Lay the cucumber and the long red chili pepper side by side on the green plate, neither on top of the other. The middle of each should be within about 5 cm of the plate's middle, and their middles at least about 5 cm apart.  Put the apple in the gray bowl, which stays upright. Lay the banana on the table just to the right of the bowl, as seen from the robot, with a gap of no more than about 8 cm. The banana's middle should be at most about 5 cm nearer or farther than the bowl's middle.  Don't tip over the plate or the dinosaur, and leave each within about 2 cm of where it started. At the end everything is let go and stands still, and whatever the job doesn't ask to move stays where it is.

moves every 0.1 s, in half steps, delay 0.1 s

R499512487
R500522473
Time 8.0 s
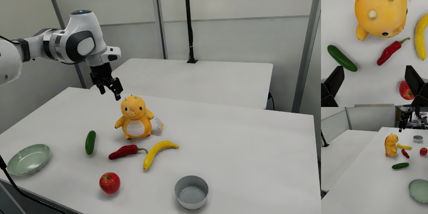C533 R428620454499599512579509439090e374553338

R501560436496502499500
R502588400
R515612355494502499500
R525624323492502498500
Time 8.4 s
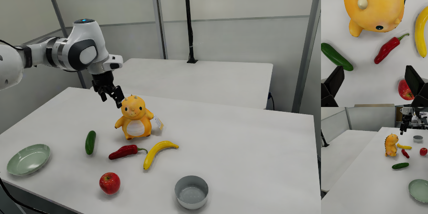C533 R429629447498600510578508438090e373552336

R563626338493502496500
R595628367495502497500
R622628442495500497500
R638630508493500496500
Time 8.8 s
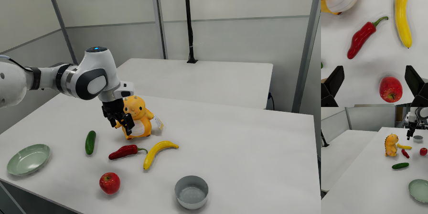C533 R439648426498600505576505435090e373551330

R633634560490498498500
R626638591490498498500
R600616589492498500500
R576590575
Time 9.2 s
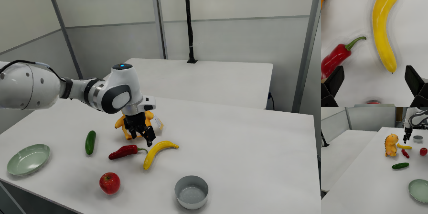C533 R456667430500600501575501434090e382556344

R551550550
R532516531
R520494517
R512488511
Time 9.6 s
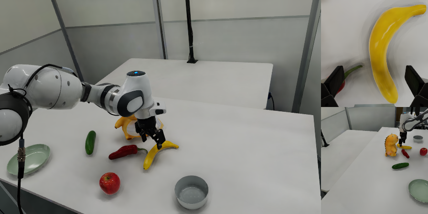C533 R463678437500600498575499434090e389563356

R507488506
R503492503
R502496500
hold
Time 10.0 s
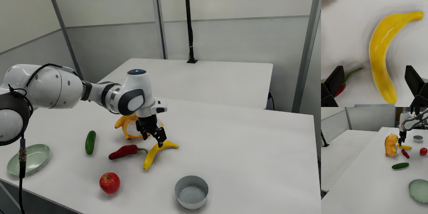C533 R464676438500600500575500434090e390564356

hold
hold
hold
hold
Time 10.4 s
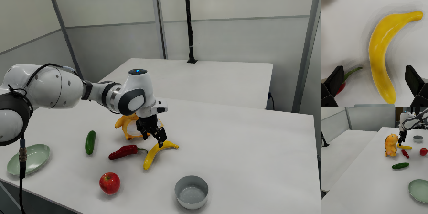C533 R464676437500600500576500435090e390564356

hold
R502510500
R504518501
R504538501
R506556501
R505556503
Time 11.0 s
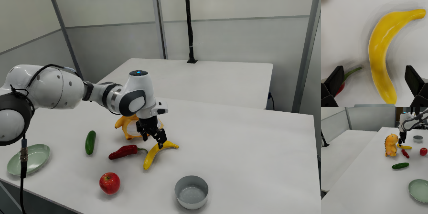C533 R464679437498600499576500435090e390564357

R505550503
R503532503503500497460
R503516503503500497460
R501506502505500497460
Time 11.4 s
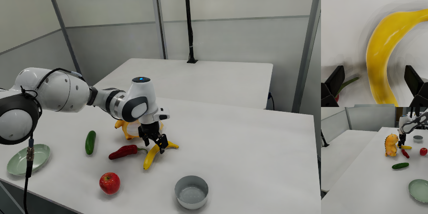C533 R464685437498600498576500434081e392567360

R501502502505500497460
R501502502505500497460
R501502502503500497460
R498486500502500499468
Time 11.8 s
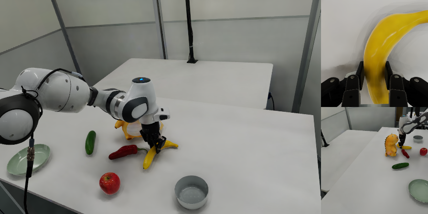C533 R465685438499600499576500434030e392567360

R497470497502500499472
R497438497502500500473
R497410495500500500473
R494406492
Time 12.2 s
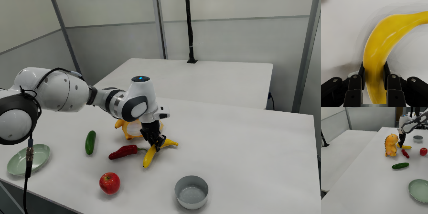C533 R465683438500600500576500434027e392566359

R494416490
R497444489
R497470489
R499486489
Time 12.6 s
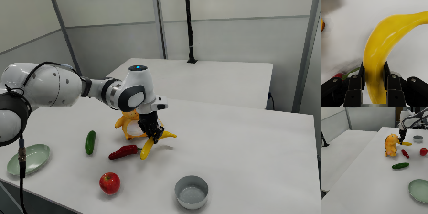C533 R465672439499600502576502434027e389563355

R500492490
R500492490
R500492490
R502492492
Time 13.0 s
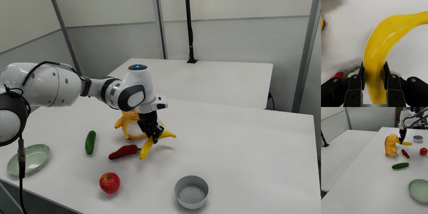C533 R464672438499600501576502435027e389563355

R503492495
R503494497
R500496498
hold
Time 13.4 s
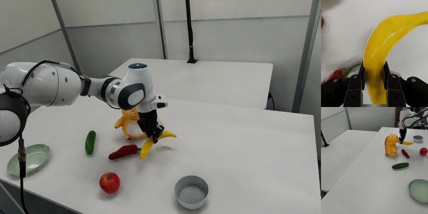C533 R465671438499600499576500435027e389563355

hold
hold
R507492489
R514484479500498500490
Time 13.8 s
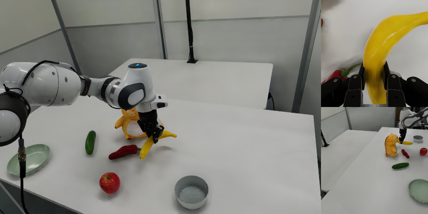C533 R465671438499600499576500435027e389563355

R538468448502494500490
R557454419502490500490
R580458386502486500490
R591466364502482500490
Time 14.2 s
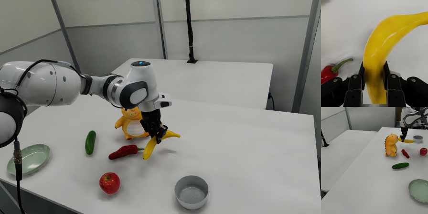C533 R471666431500600499576500435027e390562352

R594484352502480500490
R592498352502478500490
R590506355501478502490
R589508359501478502490
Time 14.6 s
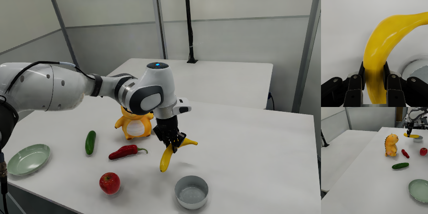C533 R487662408500600498581499441027e392560345

R590508364503478503490
R593508366504478501490
R596508371506478501490
R603510375506478501490
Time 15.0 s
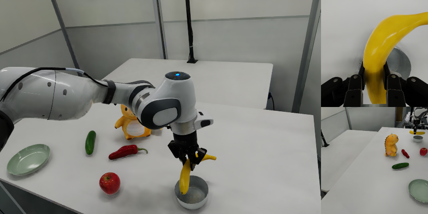C533 R501662384500600497586498448026e396560341

R606512382506478501490
R608514387505478503490
R594538410503482503490
R583560432504484501490
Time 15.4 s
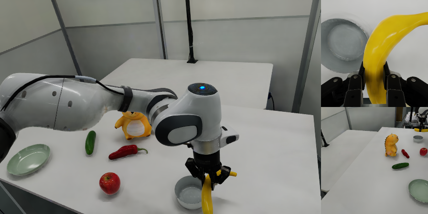C533 R514662363500600498590499456026e402562338

R560600465504488501490
R544628490504490501490
R533622506504492499490
R526604513505494497490
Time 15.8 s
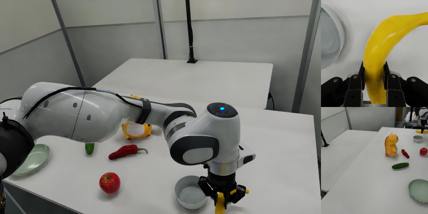C533 R521673354498600497591501459026e409567339

R521566514507496496490
R517534513507496496490
R516514510507496496490
R514506510507496496490
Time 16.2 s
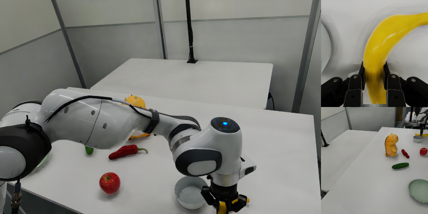C533 R522683355497600496592501460026e414572342

R514506510507496496490
R514506510507496496490
R512508509507498498490
R507508506
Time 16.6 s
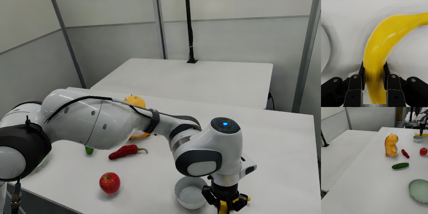C533 R523683356499600498592501461026e414572341

R505508503
R503506503
R501504502
hold
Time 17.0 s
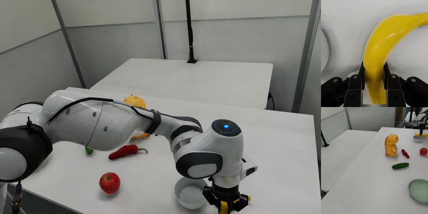C533 R523684356499600500592501461027e414572341

hold
hold
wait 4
R499500498500500500516
R499498498500500500516
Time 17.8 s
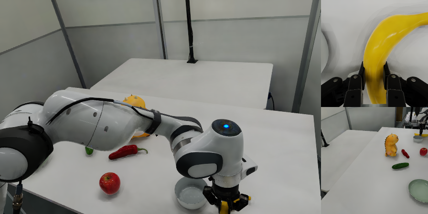C533 R524684356499600500592501462027e414572341

R499498498500500500516
R499498498500500500510
R499498498
hold
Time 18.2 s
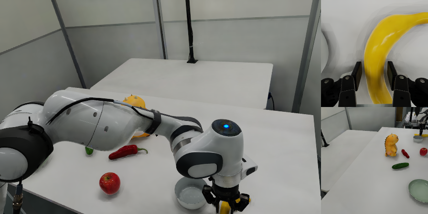C533 R524684356499600500592501462042e414572341

hold
R498482500
R498464500
R487424503
R469388507
R430372518
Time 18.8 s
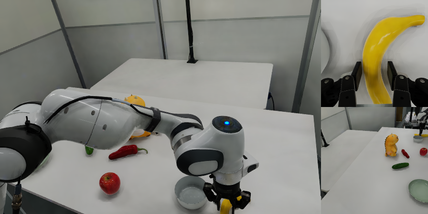C533 R525680357500600501592500462042e413571341

R395372525
R353410538496502501540
R318450543496502501540
R297484544495502503540
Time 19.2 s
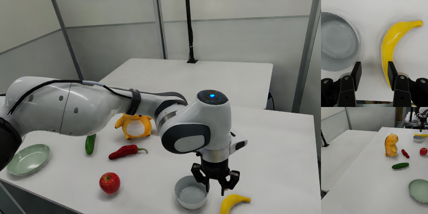C533 R515663363500600501593501462050e402562337

R291500543496502501533
R293504543499502498521
R297502544499502496509
R300498543500502494500
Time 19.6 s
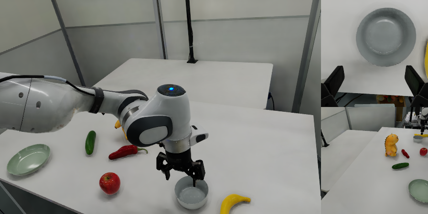C533 R488662372497600500592503462089e386554330

R302498543500502494500
R304498542500502494500
R308500541500502494500
R313504538500504492500
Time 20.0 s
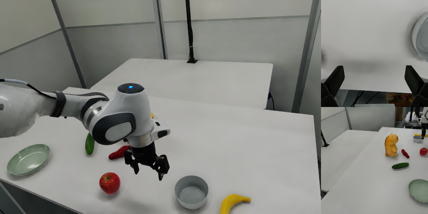C533 R461662381496600500592503461089e371550320

R316510537500504492500
R333516533500502492500
R349520528500502492500
R387518517502504492500
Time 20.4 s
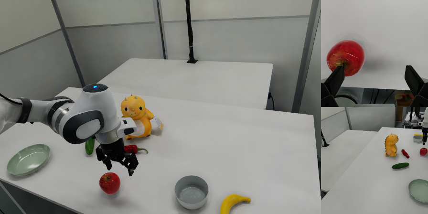C533 R435663390497600499592502461089e360550312

R417514510501504494500
R452508501503504497500
R474504498503504497500
R486502497503504497500
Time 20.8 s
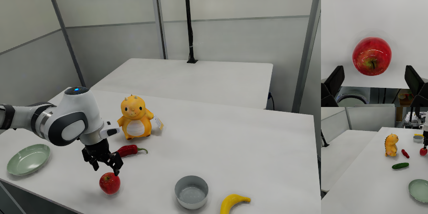C533 R424665392498600498592501461089e355551308

R488502497
R488500497
R488500497
R488500497
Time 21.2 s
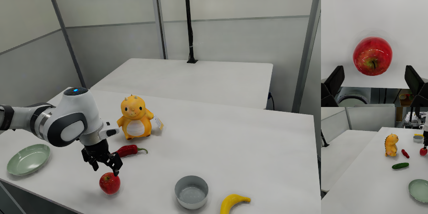C533 R423665392499600498592501460089e355551307

R491500496
R495500497
hold
hold
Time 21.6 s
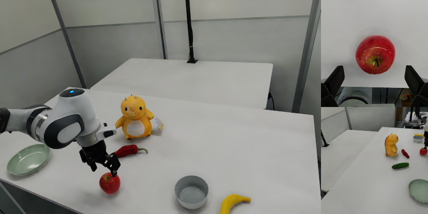C533 R422665391500600500591500460089e354552305

hold
R504500501
R504500501
R504500501
R504500501
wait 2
R504514501
R506526501
R506560501
R504588499
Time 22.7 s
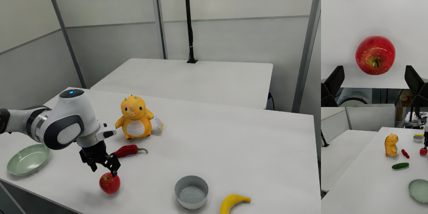C533 R422666392500600500591500460089e354552306

R503590497
R501578494
R503548495
R505524495
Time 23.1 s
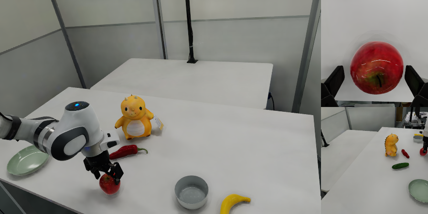C533 R421678392500600500592500460089e358550311

R505510495
R505504495
R505502495500500500460
R503504495500500500460
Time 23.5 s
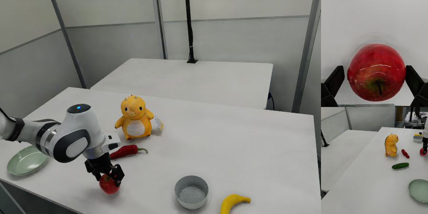C533 R422679392500600499592500460089e360550313

R503504497500500500460
R501506496500500500460
R499486496500500500460
R499468496500500500460
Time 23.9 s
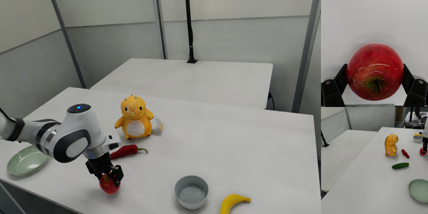C533 R422679392500600500592500460075e359550313

R499432496
R497396497
R497388497
R496396499
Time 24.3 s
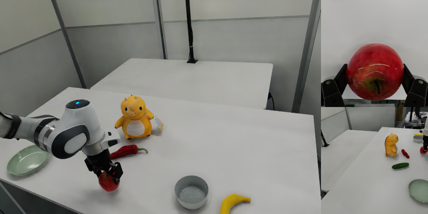C533 R423673392500600499591500459075e357551310

R492430498
R492458498
R490478498
R492484498
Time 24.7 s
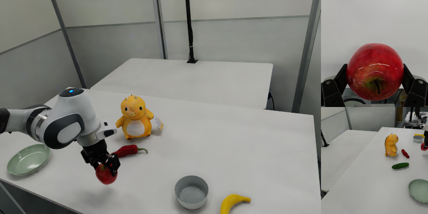C533 R423664392501600501591499459075e353552305

R492486498
R492484500
R494484500
R495486503
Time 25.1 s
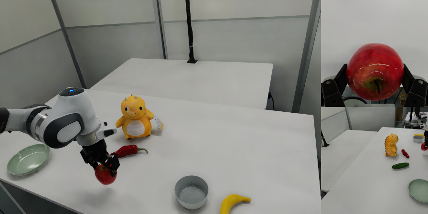C533 R423664391500600500591499459075e353552305

R498492501
R498496501
hold
hold
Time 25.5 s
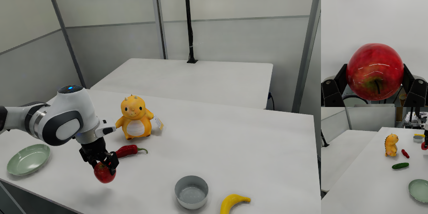C533 R422662391500600499592500460075e353552304

hold
R513496497
R526492494
R565482485
R600476478
R644484468
R672496464
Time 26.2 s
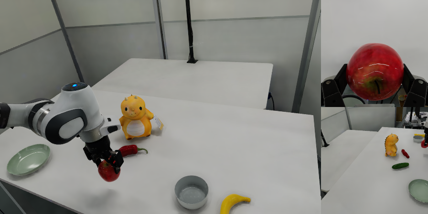C533 R430658390500600502591500459075e355552305

R689508462495498503490
R696514464493498502490
R700518467493498502490
R699518469494496500490
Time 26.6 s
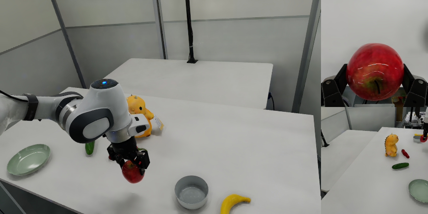C533 R455656383500600502591501459075e364550313

R696520473494496500490
R694518476
R672522481
R652524486
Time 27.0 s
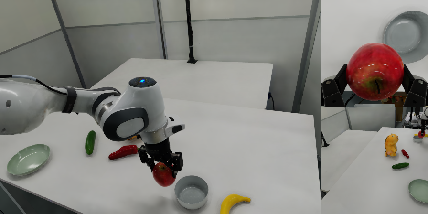C533 R481656376502600501591499459075e378552325

R611550494
R576572500
R544600505
R529616507
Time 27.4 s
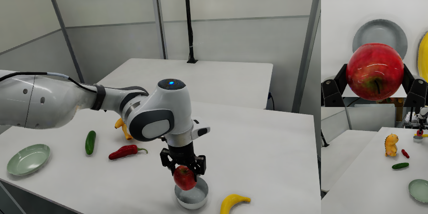C533 R496661374500600499591499459075e389556334

R523606506
R518590502
R512562501
R510538500
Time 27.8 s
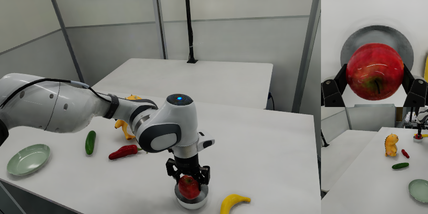C533 R498674375499600497592500460075e395559339

R506522501
R506518501
R506516501
R506516501
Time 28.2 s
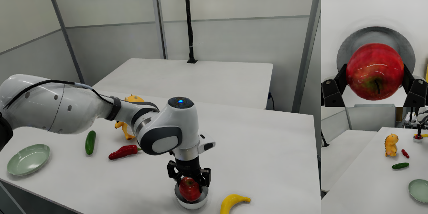C533 R498676375499600497592500460075e396560340

R504516501
R500514500
R500510502
R499506504
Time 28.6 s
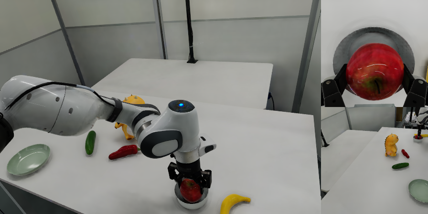C533 R499677374500600499592500460075e397560340

hold
hold
hold
hold
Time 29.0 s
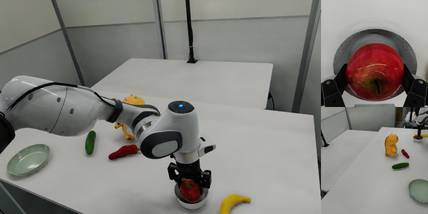C533 R499678375500600499592500460075e397560340

hold
R500498498500502500514
R500496500500502500513
R500496500500502500513
R500496500500500500508
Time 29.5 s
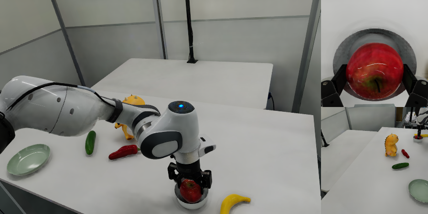C533 R499678375500600499592500460084e397560340

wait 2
R500482500
R500468500
R500436500
R495408497
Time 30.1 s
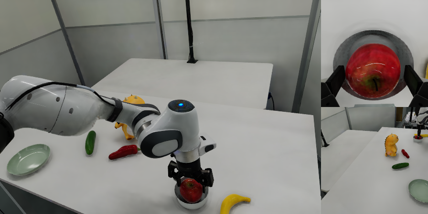C533 R500676375501600500592499460087e396560339

R483410502497504503500
R473422508497510503500
R443452529495520503500
R419478554493530502500
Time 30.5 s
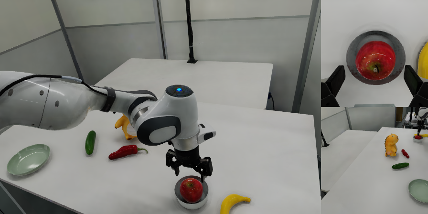C533 R499664378500600503591501457087e392557336

R387494581491540502500
R363502596493548502500
R349502601493552502500
R348500598494556500500
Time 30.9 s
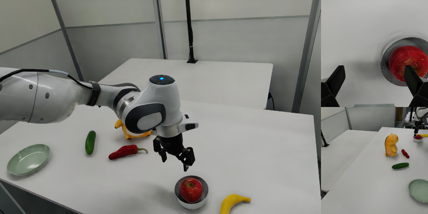C533 R485662392499600502580502440087e387555336

R351498595494558499500
R353498593495558497500
R357500594495558497500
R361502595495558497500
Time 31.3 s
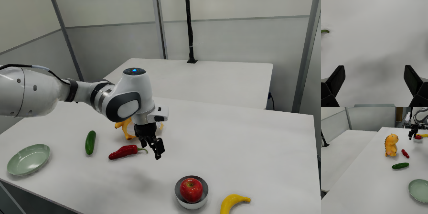C533 R462662411497600501560503420087e381553335

R365516596495558497500
R367530595495558497500
R379556587495554495500
R393576581495550495500
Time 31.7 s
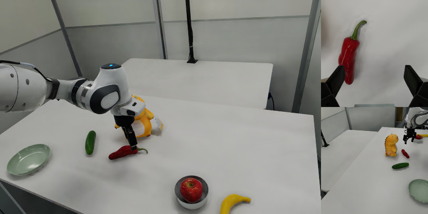C533 R440663428497600501534502406087e377553337

R426578558495538497500
R453570540495528497500
R481546518495516497500
R497526505497510497500
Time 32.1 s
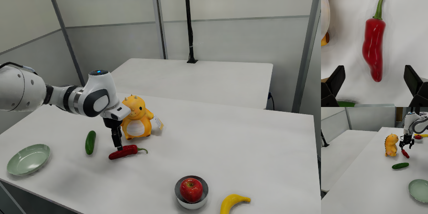C533 R427672439497600501516502401087e376554342

R504512499497504495500
R505506497
R503506495
R503508495
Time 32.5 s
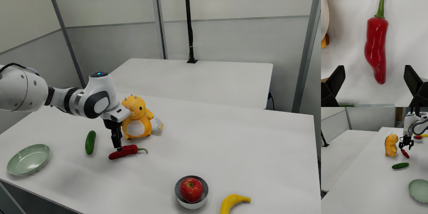C533 R427674439498600501514502401087e377555344

R501508494
R501506496
R499506498
R500504498
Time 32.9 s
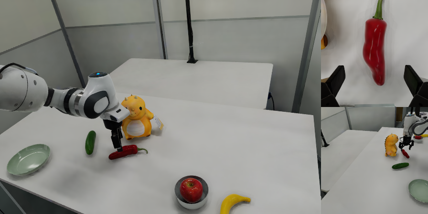C533 R427674439499600500513500401087e377555344

hold
hold
hold
hold
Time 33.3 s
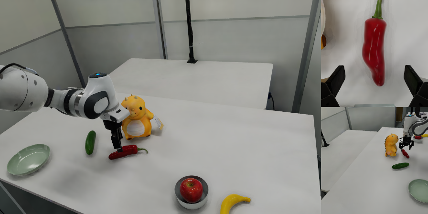C533 R427675439500600500513500401087e377555344

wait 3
R500510502
R500518502
R500542502
R500560502
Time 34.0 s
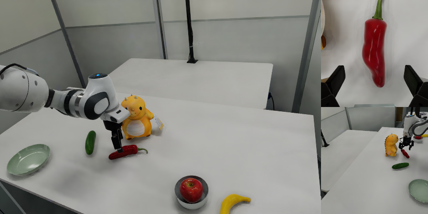C533 R427676439500600500513500401087e377555345

R500560502
R500552500
R500532502500500502460
R500514502500500502460
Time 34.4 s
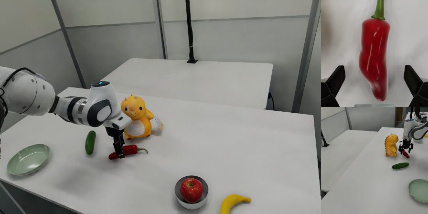C533 R427684439500600500513500401087e379557348

R500502502500500502460
R500496502502502500460
R500496502502502500460
R500496502502500500460
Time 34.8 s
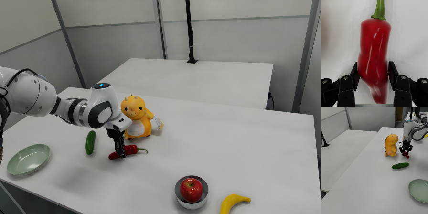C533 R427686439500600500513500401043e379557349

R498480501500500502460
R498464501500500502461
R498434500500500502461
R497406497
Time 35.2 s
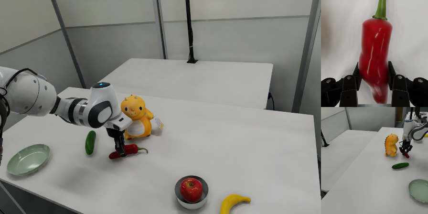C533 R427684439500600500513500401039e379557349

R497406495
R495416495
R494446492
R494472492
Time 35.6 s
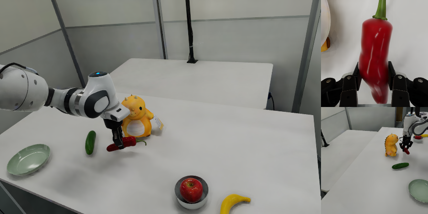C533 R428673440500600501513501401039e377555344

R495488495
R495492495
R495494495
R497492497
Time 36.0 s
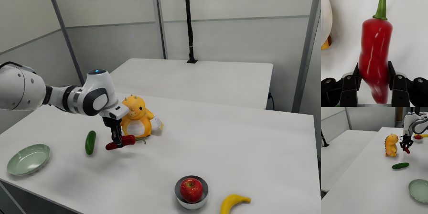C533 R427671439500600500513500401039e376555343

R498492500
R500494500
hold
hold
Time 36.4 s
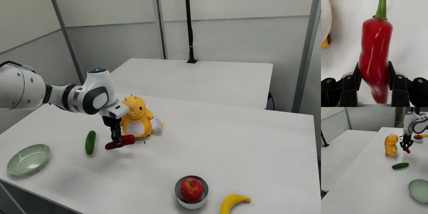C533 R427670439499600499513499401039e376554343

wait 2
R485484501
R472468503
R435428506502500499490
R401396510503500497490
R361390513501500494490
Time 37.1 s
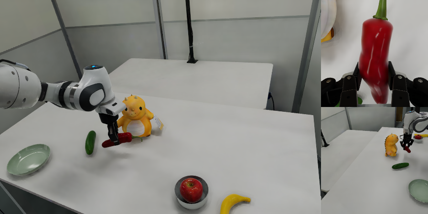C533 R423665440499600499514499401039e374553340

R336396513502500492490
R326434510502500490490
R327470509501500488490
R332500504501502488490
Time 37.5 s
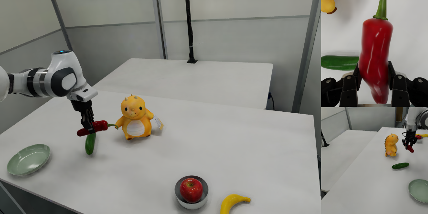C533 R397649444500600501516501401039e367551331

R336512505499502487490
R340514506501502486490
R341510510501500486490
R340508512503500486490
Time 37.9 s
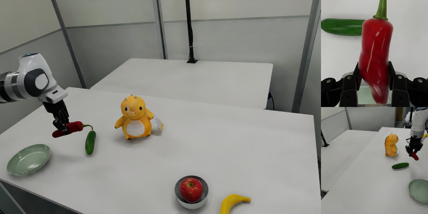C533 R369649445504600501517500402039e362550329

R342508514503500488490
R340518520503502488490
R339530528501502488490
R337556534500500490490
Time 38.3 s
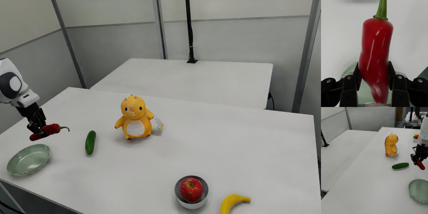C533 R343649445509600502519501402039e359551330

R334576539500500490490
R354592540500500492490
R370600542
R409602541
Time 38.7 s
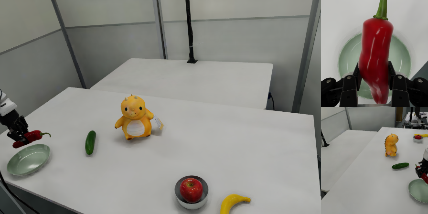C533 R320658446514599502520499402039e356553340

R439602538
R467598533
R481594528
R486578523
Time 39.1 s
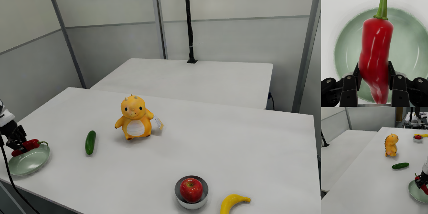C533 R311672448515599501520498402039e355557352

R489562518
R490542514
R493524513506502501490
R493514511506502500490
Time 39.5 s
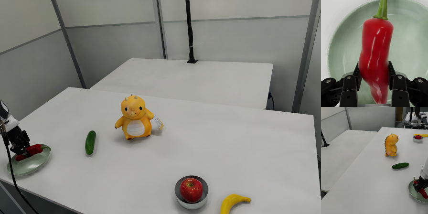C533 R311680449515599500520497402039e355559357

R493510511506500500490
R493510511506500501490
R493510511506500501490
R494512507
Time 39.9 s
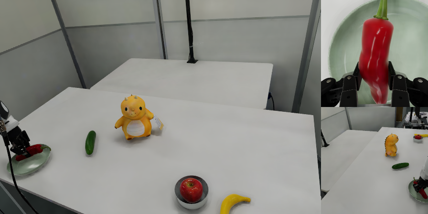C533 R310680450515599501520498402039e355560357

R497512503
R498508501
hold
hold
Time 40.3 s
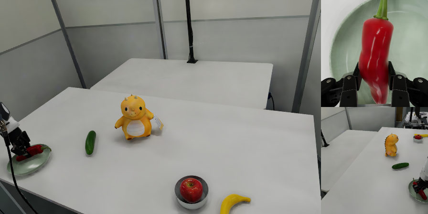C533 R310682451515599503519500402039e355560358

hold
hold
R500498498500500500514
R500496498500500500513
R500496498500500500513
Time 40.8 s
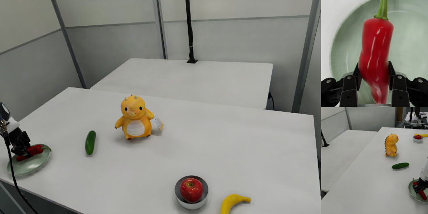C533 R310682451514599503519500402041e355560358

R500496498500500500508
R500496498
R500496498
R500496498
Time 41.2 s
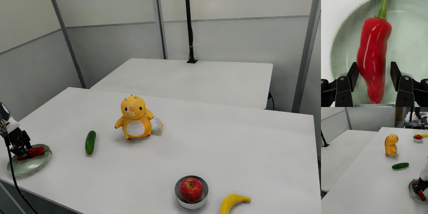C533 R310681451514599503519500402052e355560358

R500496498
R500498498
R500498498
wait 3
R500488498
R500476498
R500450498
R501430496
R515434498496490501500
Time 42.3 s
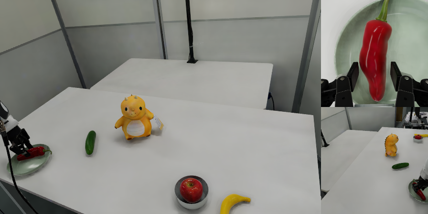C533 R310678452515599504519501402052e355559356

R529448501495480503500
R572470508495454505538
R612490513492434506538
R646500518491418510537
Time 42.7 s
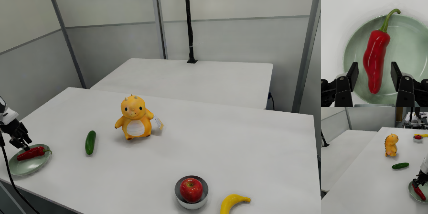C533 R315670453514599506532501405059e356557351

R618504513494434509524
R620502513496428509512
R581502508496444507500
R597500510496432507500
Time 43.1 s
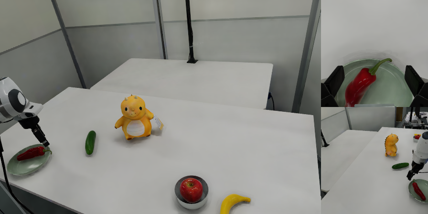C533 R335670456509599506562499422089e360555347

R576500509496446507500
R599500514494432507500
R580502512496446507500
R603502517494432507500
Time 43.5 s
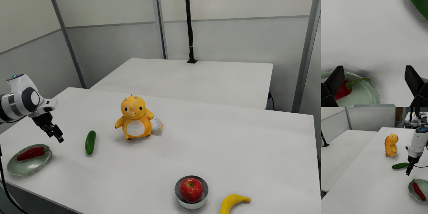C533 R349670457505600505583498444089e363554346

R577502515497446505500
R601502523494432507500
R573502522497448505500
R590512528494438507500
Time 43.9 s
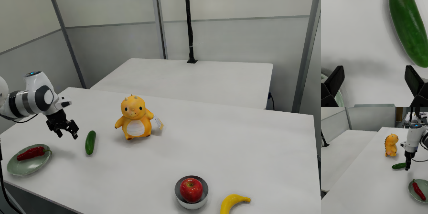C533 R364670458503600504596498471089e366555346

R605524532490430506500
R595530532490436506500
R579532532490450506500
R543526527493468504500
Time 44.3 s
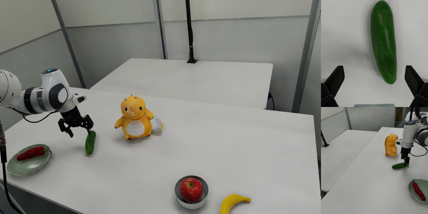C533 R379671459502600502600498501089e369556349

R515516522495480505500
R502508517495488503500
R501504515495492503500
R501504513495494503500
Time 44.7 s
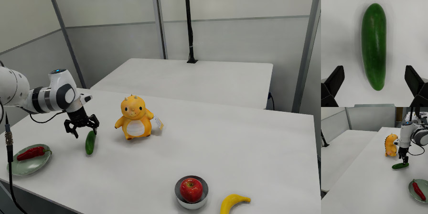C533 R382673461501600501599499510089e372557352

R499506512497496503500
R499506512
R500506510
R499504506
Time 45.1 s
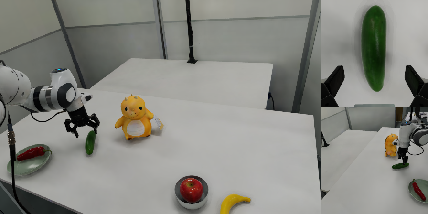C533 R383674462500600500599500512089e372558353

hold
hold
hold
R501498496
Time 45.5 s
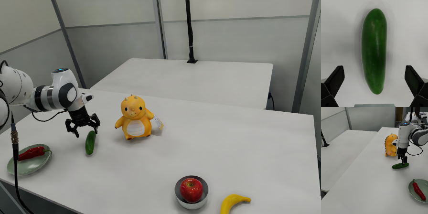C533 R382674463500600500599500513089e373559354

R501498496
R499498496
R499498496
R499498496
R499498496
R501498496
R501508496
R501518496
R501544496
R501566496
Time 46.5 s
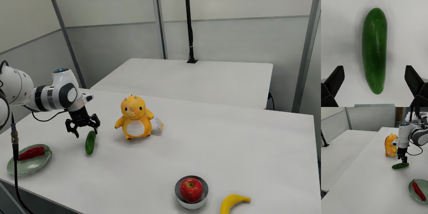C533 R382675462499600499599501512089e373559355

R501570502
R505566505
R508546508
R510528509
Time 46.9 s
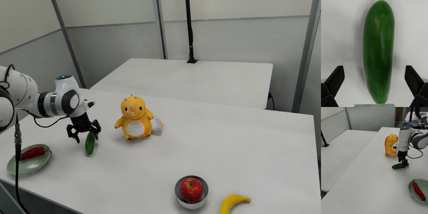C533 R381683461498600498599503512089e374560357

R512516509503500495460
R512512509501500494460
R509510506501500494460
R505510505501502496460
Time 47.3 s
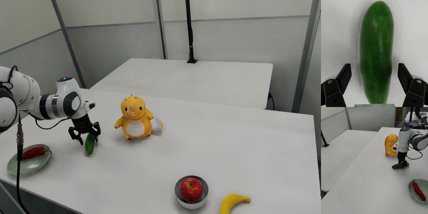C533 R382684462498600499599502513065e375561358

R501506504500502498460
R498502501500502498460
R498486500500500500460
R498470500500500500460
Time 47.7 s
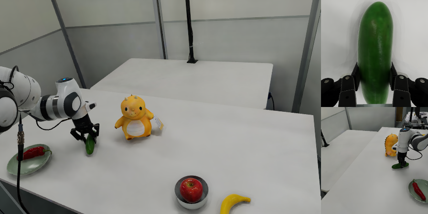C533 R383685462500600500599500512042e375561358

R498438500500500500460
R498408500
R497402495
R494410492
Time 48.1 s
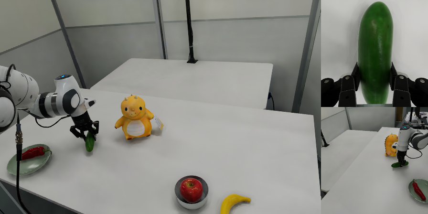C533 R384680463501600501599499512042e374560357

R488438489
R486462488495500505490
R486478488495498505490
R488484491496500507490
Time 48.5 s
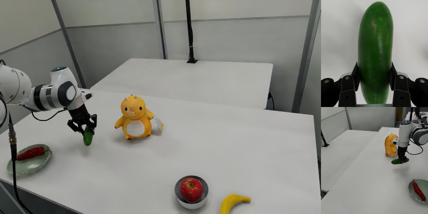C533 R384672463503600501599497512042e372558353

R487486493497500505490
R487486493497500505490
R491486494
R493486496
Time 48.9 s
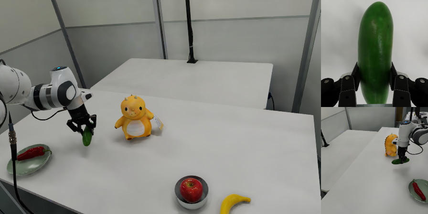C533 R383672463501600500599499511042e372558353

R497490497
R498496500
hold
hold
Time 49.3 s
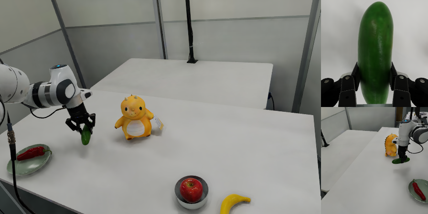C533 R383670462500600499599500512042e372557352

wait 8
R489486495500492500490
R478466490500482500490
R444438476500460500490
R416410465500442500490
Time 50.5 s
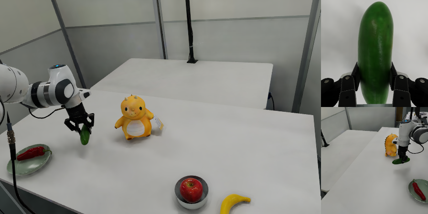C533 R380669462500600499598500518042e371557351

R381418448502418500490
R358438434502402499490
R346468423502392499490
R346486416501388496490
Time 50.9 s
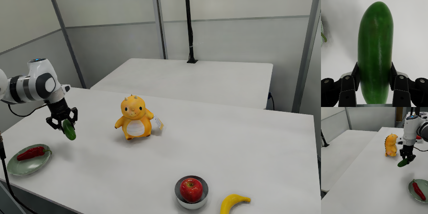C533 R362659457499600499583502556042e366554344

R350494417502388499490
R355496421502386499490
R358494426504388499490
R361494430506390500490
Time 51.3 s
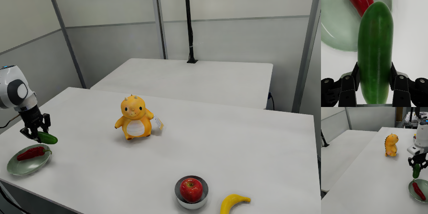C533 R337659446500600497537503593042e359552337

R382500444506406500490
R402508455506420501490
R441542473506446501490
R468576488506466501490
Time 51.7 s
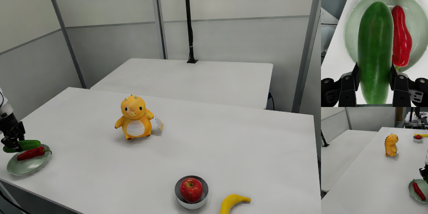C533 R317660437501600497489503599042e356551334

R488608499506482501490
R499628506506490501490
R501614511504494501490
R499590512
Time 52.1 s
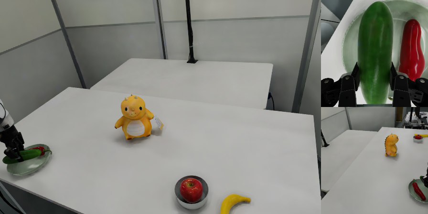C533 R314674434500600498479502598042e356552338

R501550515
R502522517507502498490
R504504516507504498490
R504498516507504498490
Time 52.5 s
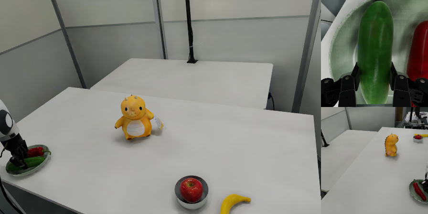C533 R314683434499600496477503597043e357554344

R504496516507502498490
R504496516507502498490
R505496512507502498490
R504498507
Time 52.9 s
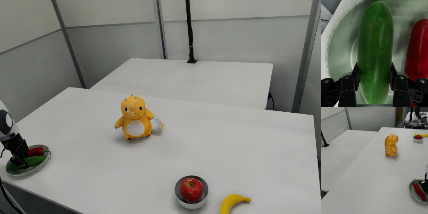C533 R314683435500600498477502597043e357554345

hold
hold
hold
R499500496
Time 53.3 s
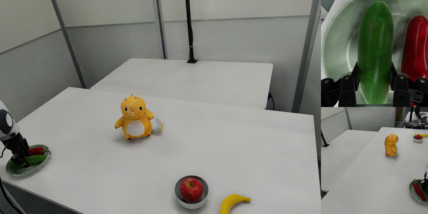C533 R314683437500600500478500598043e357554345

hold
hold
hold
hold
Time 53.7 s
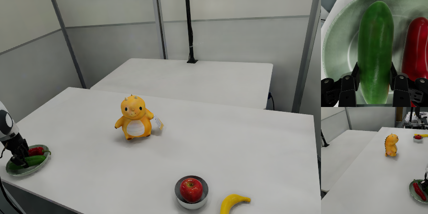C533 R314683436500600500478500598042e357554345

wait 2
R502498500500500500515
R500498500500500500515
R500498500500500500515
R500500498500500500510
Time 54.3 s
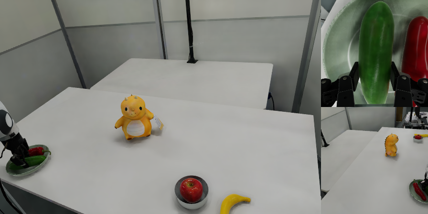C533 R314683436500600500478500598052e357554344

R500486498
R500474498
R500440498
R499408496
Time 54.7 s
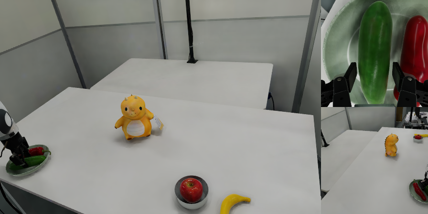C533 R315681437501600501478499598057e357554342

R497384495
R493370494
R491390494495498503532
R491416494495496505532
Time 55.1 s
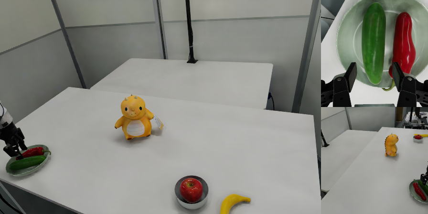C533 R315666437502600503480498598058e356552334

R491452494493496504532
R491480496492496506519
R490494498492496506507
R488500497492496506500
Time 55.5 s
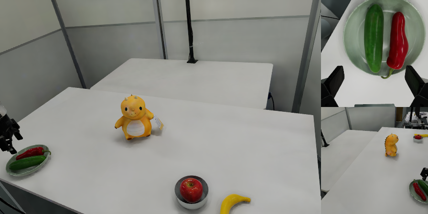C533 R316658436503600504480497598090e355551329

R488500497492496506500
R488500497492496506500
R490498500493496504500
R491498502495498503500
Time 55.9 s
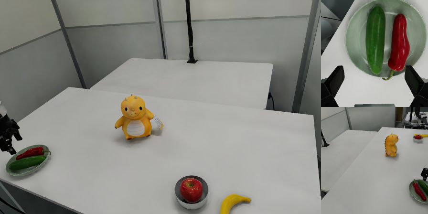C533 R315658436502600502479499598089e355551329

R493502504
R495504505
R497504503
hold
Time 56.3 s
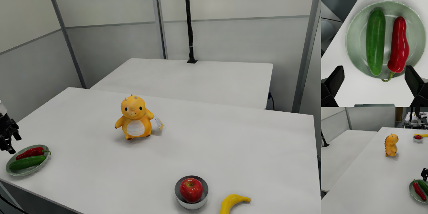C533 R314657436500600500478500598089e355551330

hold
hold
hold
hold
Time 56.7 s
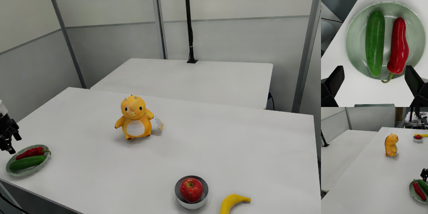C533 R314658436500600500478500598089e355551331

hold
hold
hold
hold
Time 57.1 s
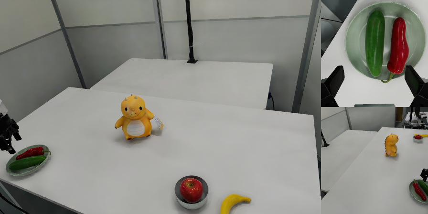C533 R314658436500600500478500598089e355551331

hold
hold
hold
hold
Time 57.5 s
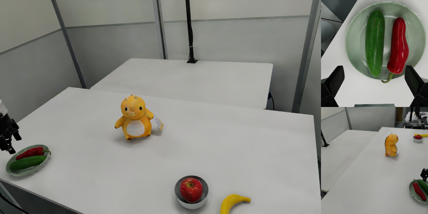C533 R314658436500600500478500598089e355551331

hold
hold
hold
hold
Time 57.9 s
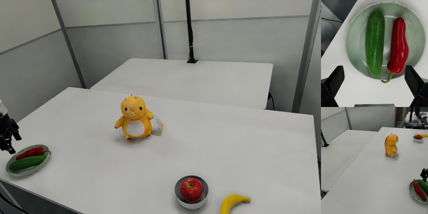C533 R314658436500600500478500598089e355551331

done
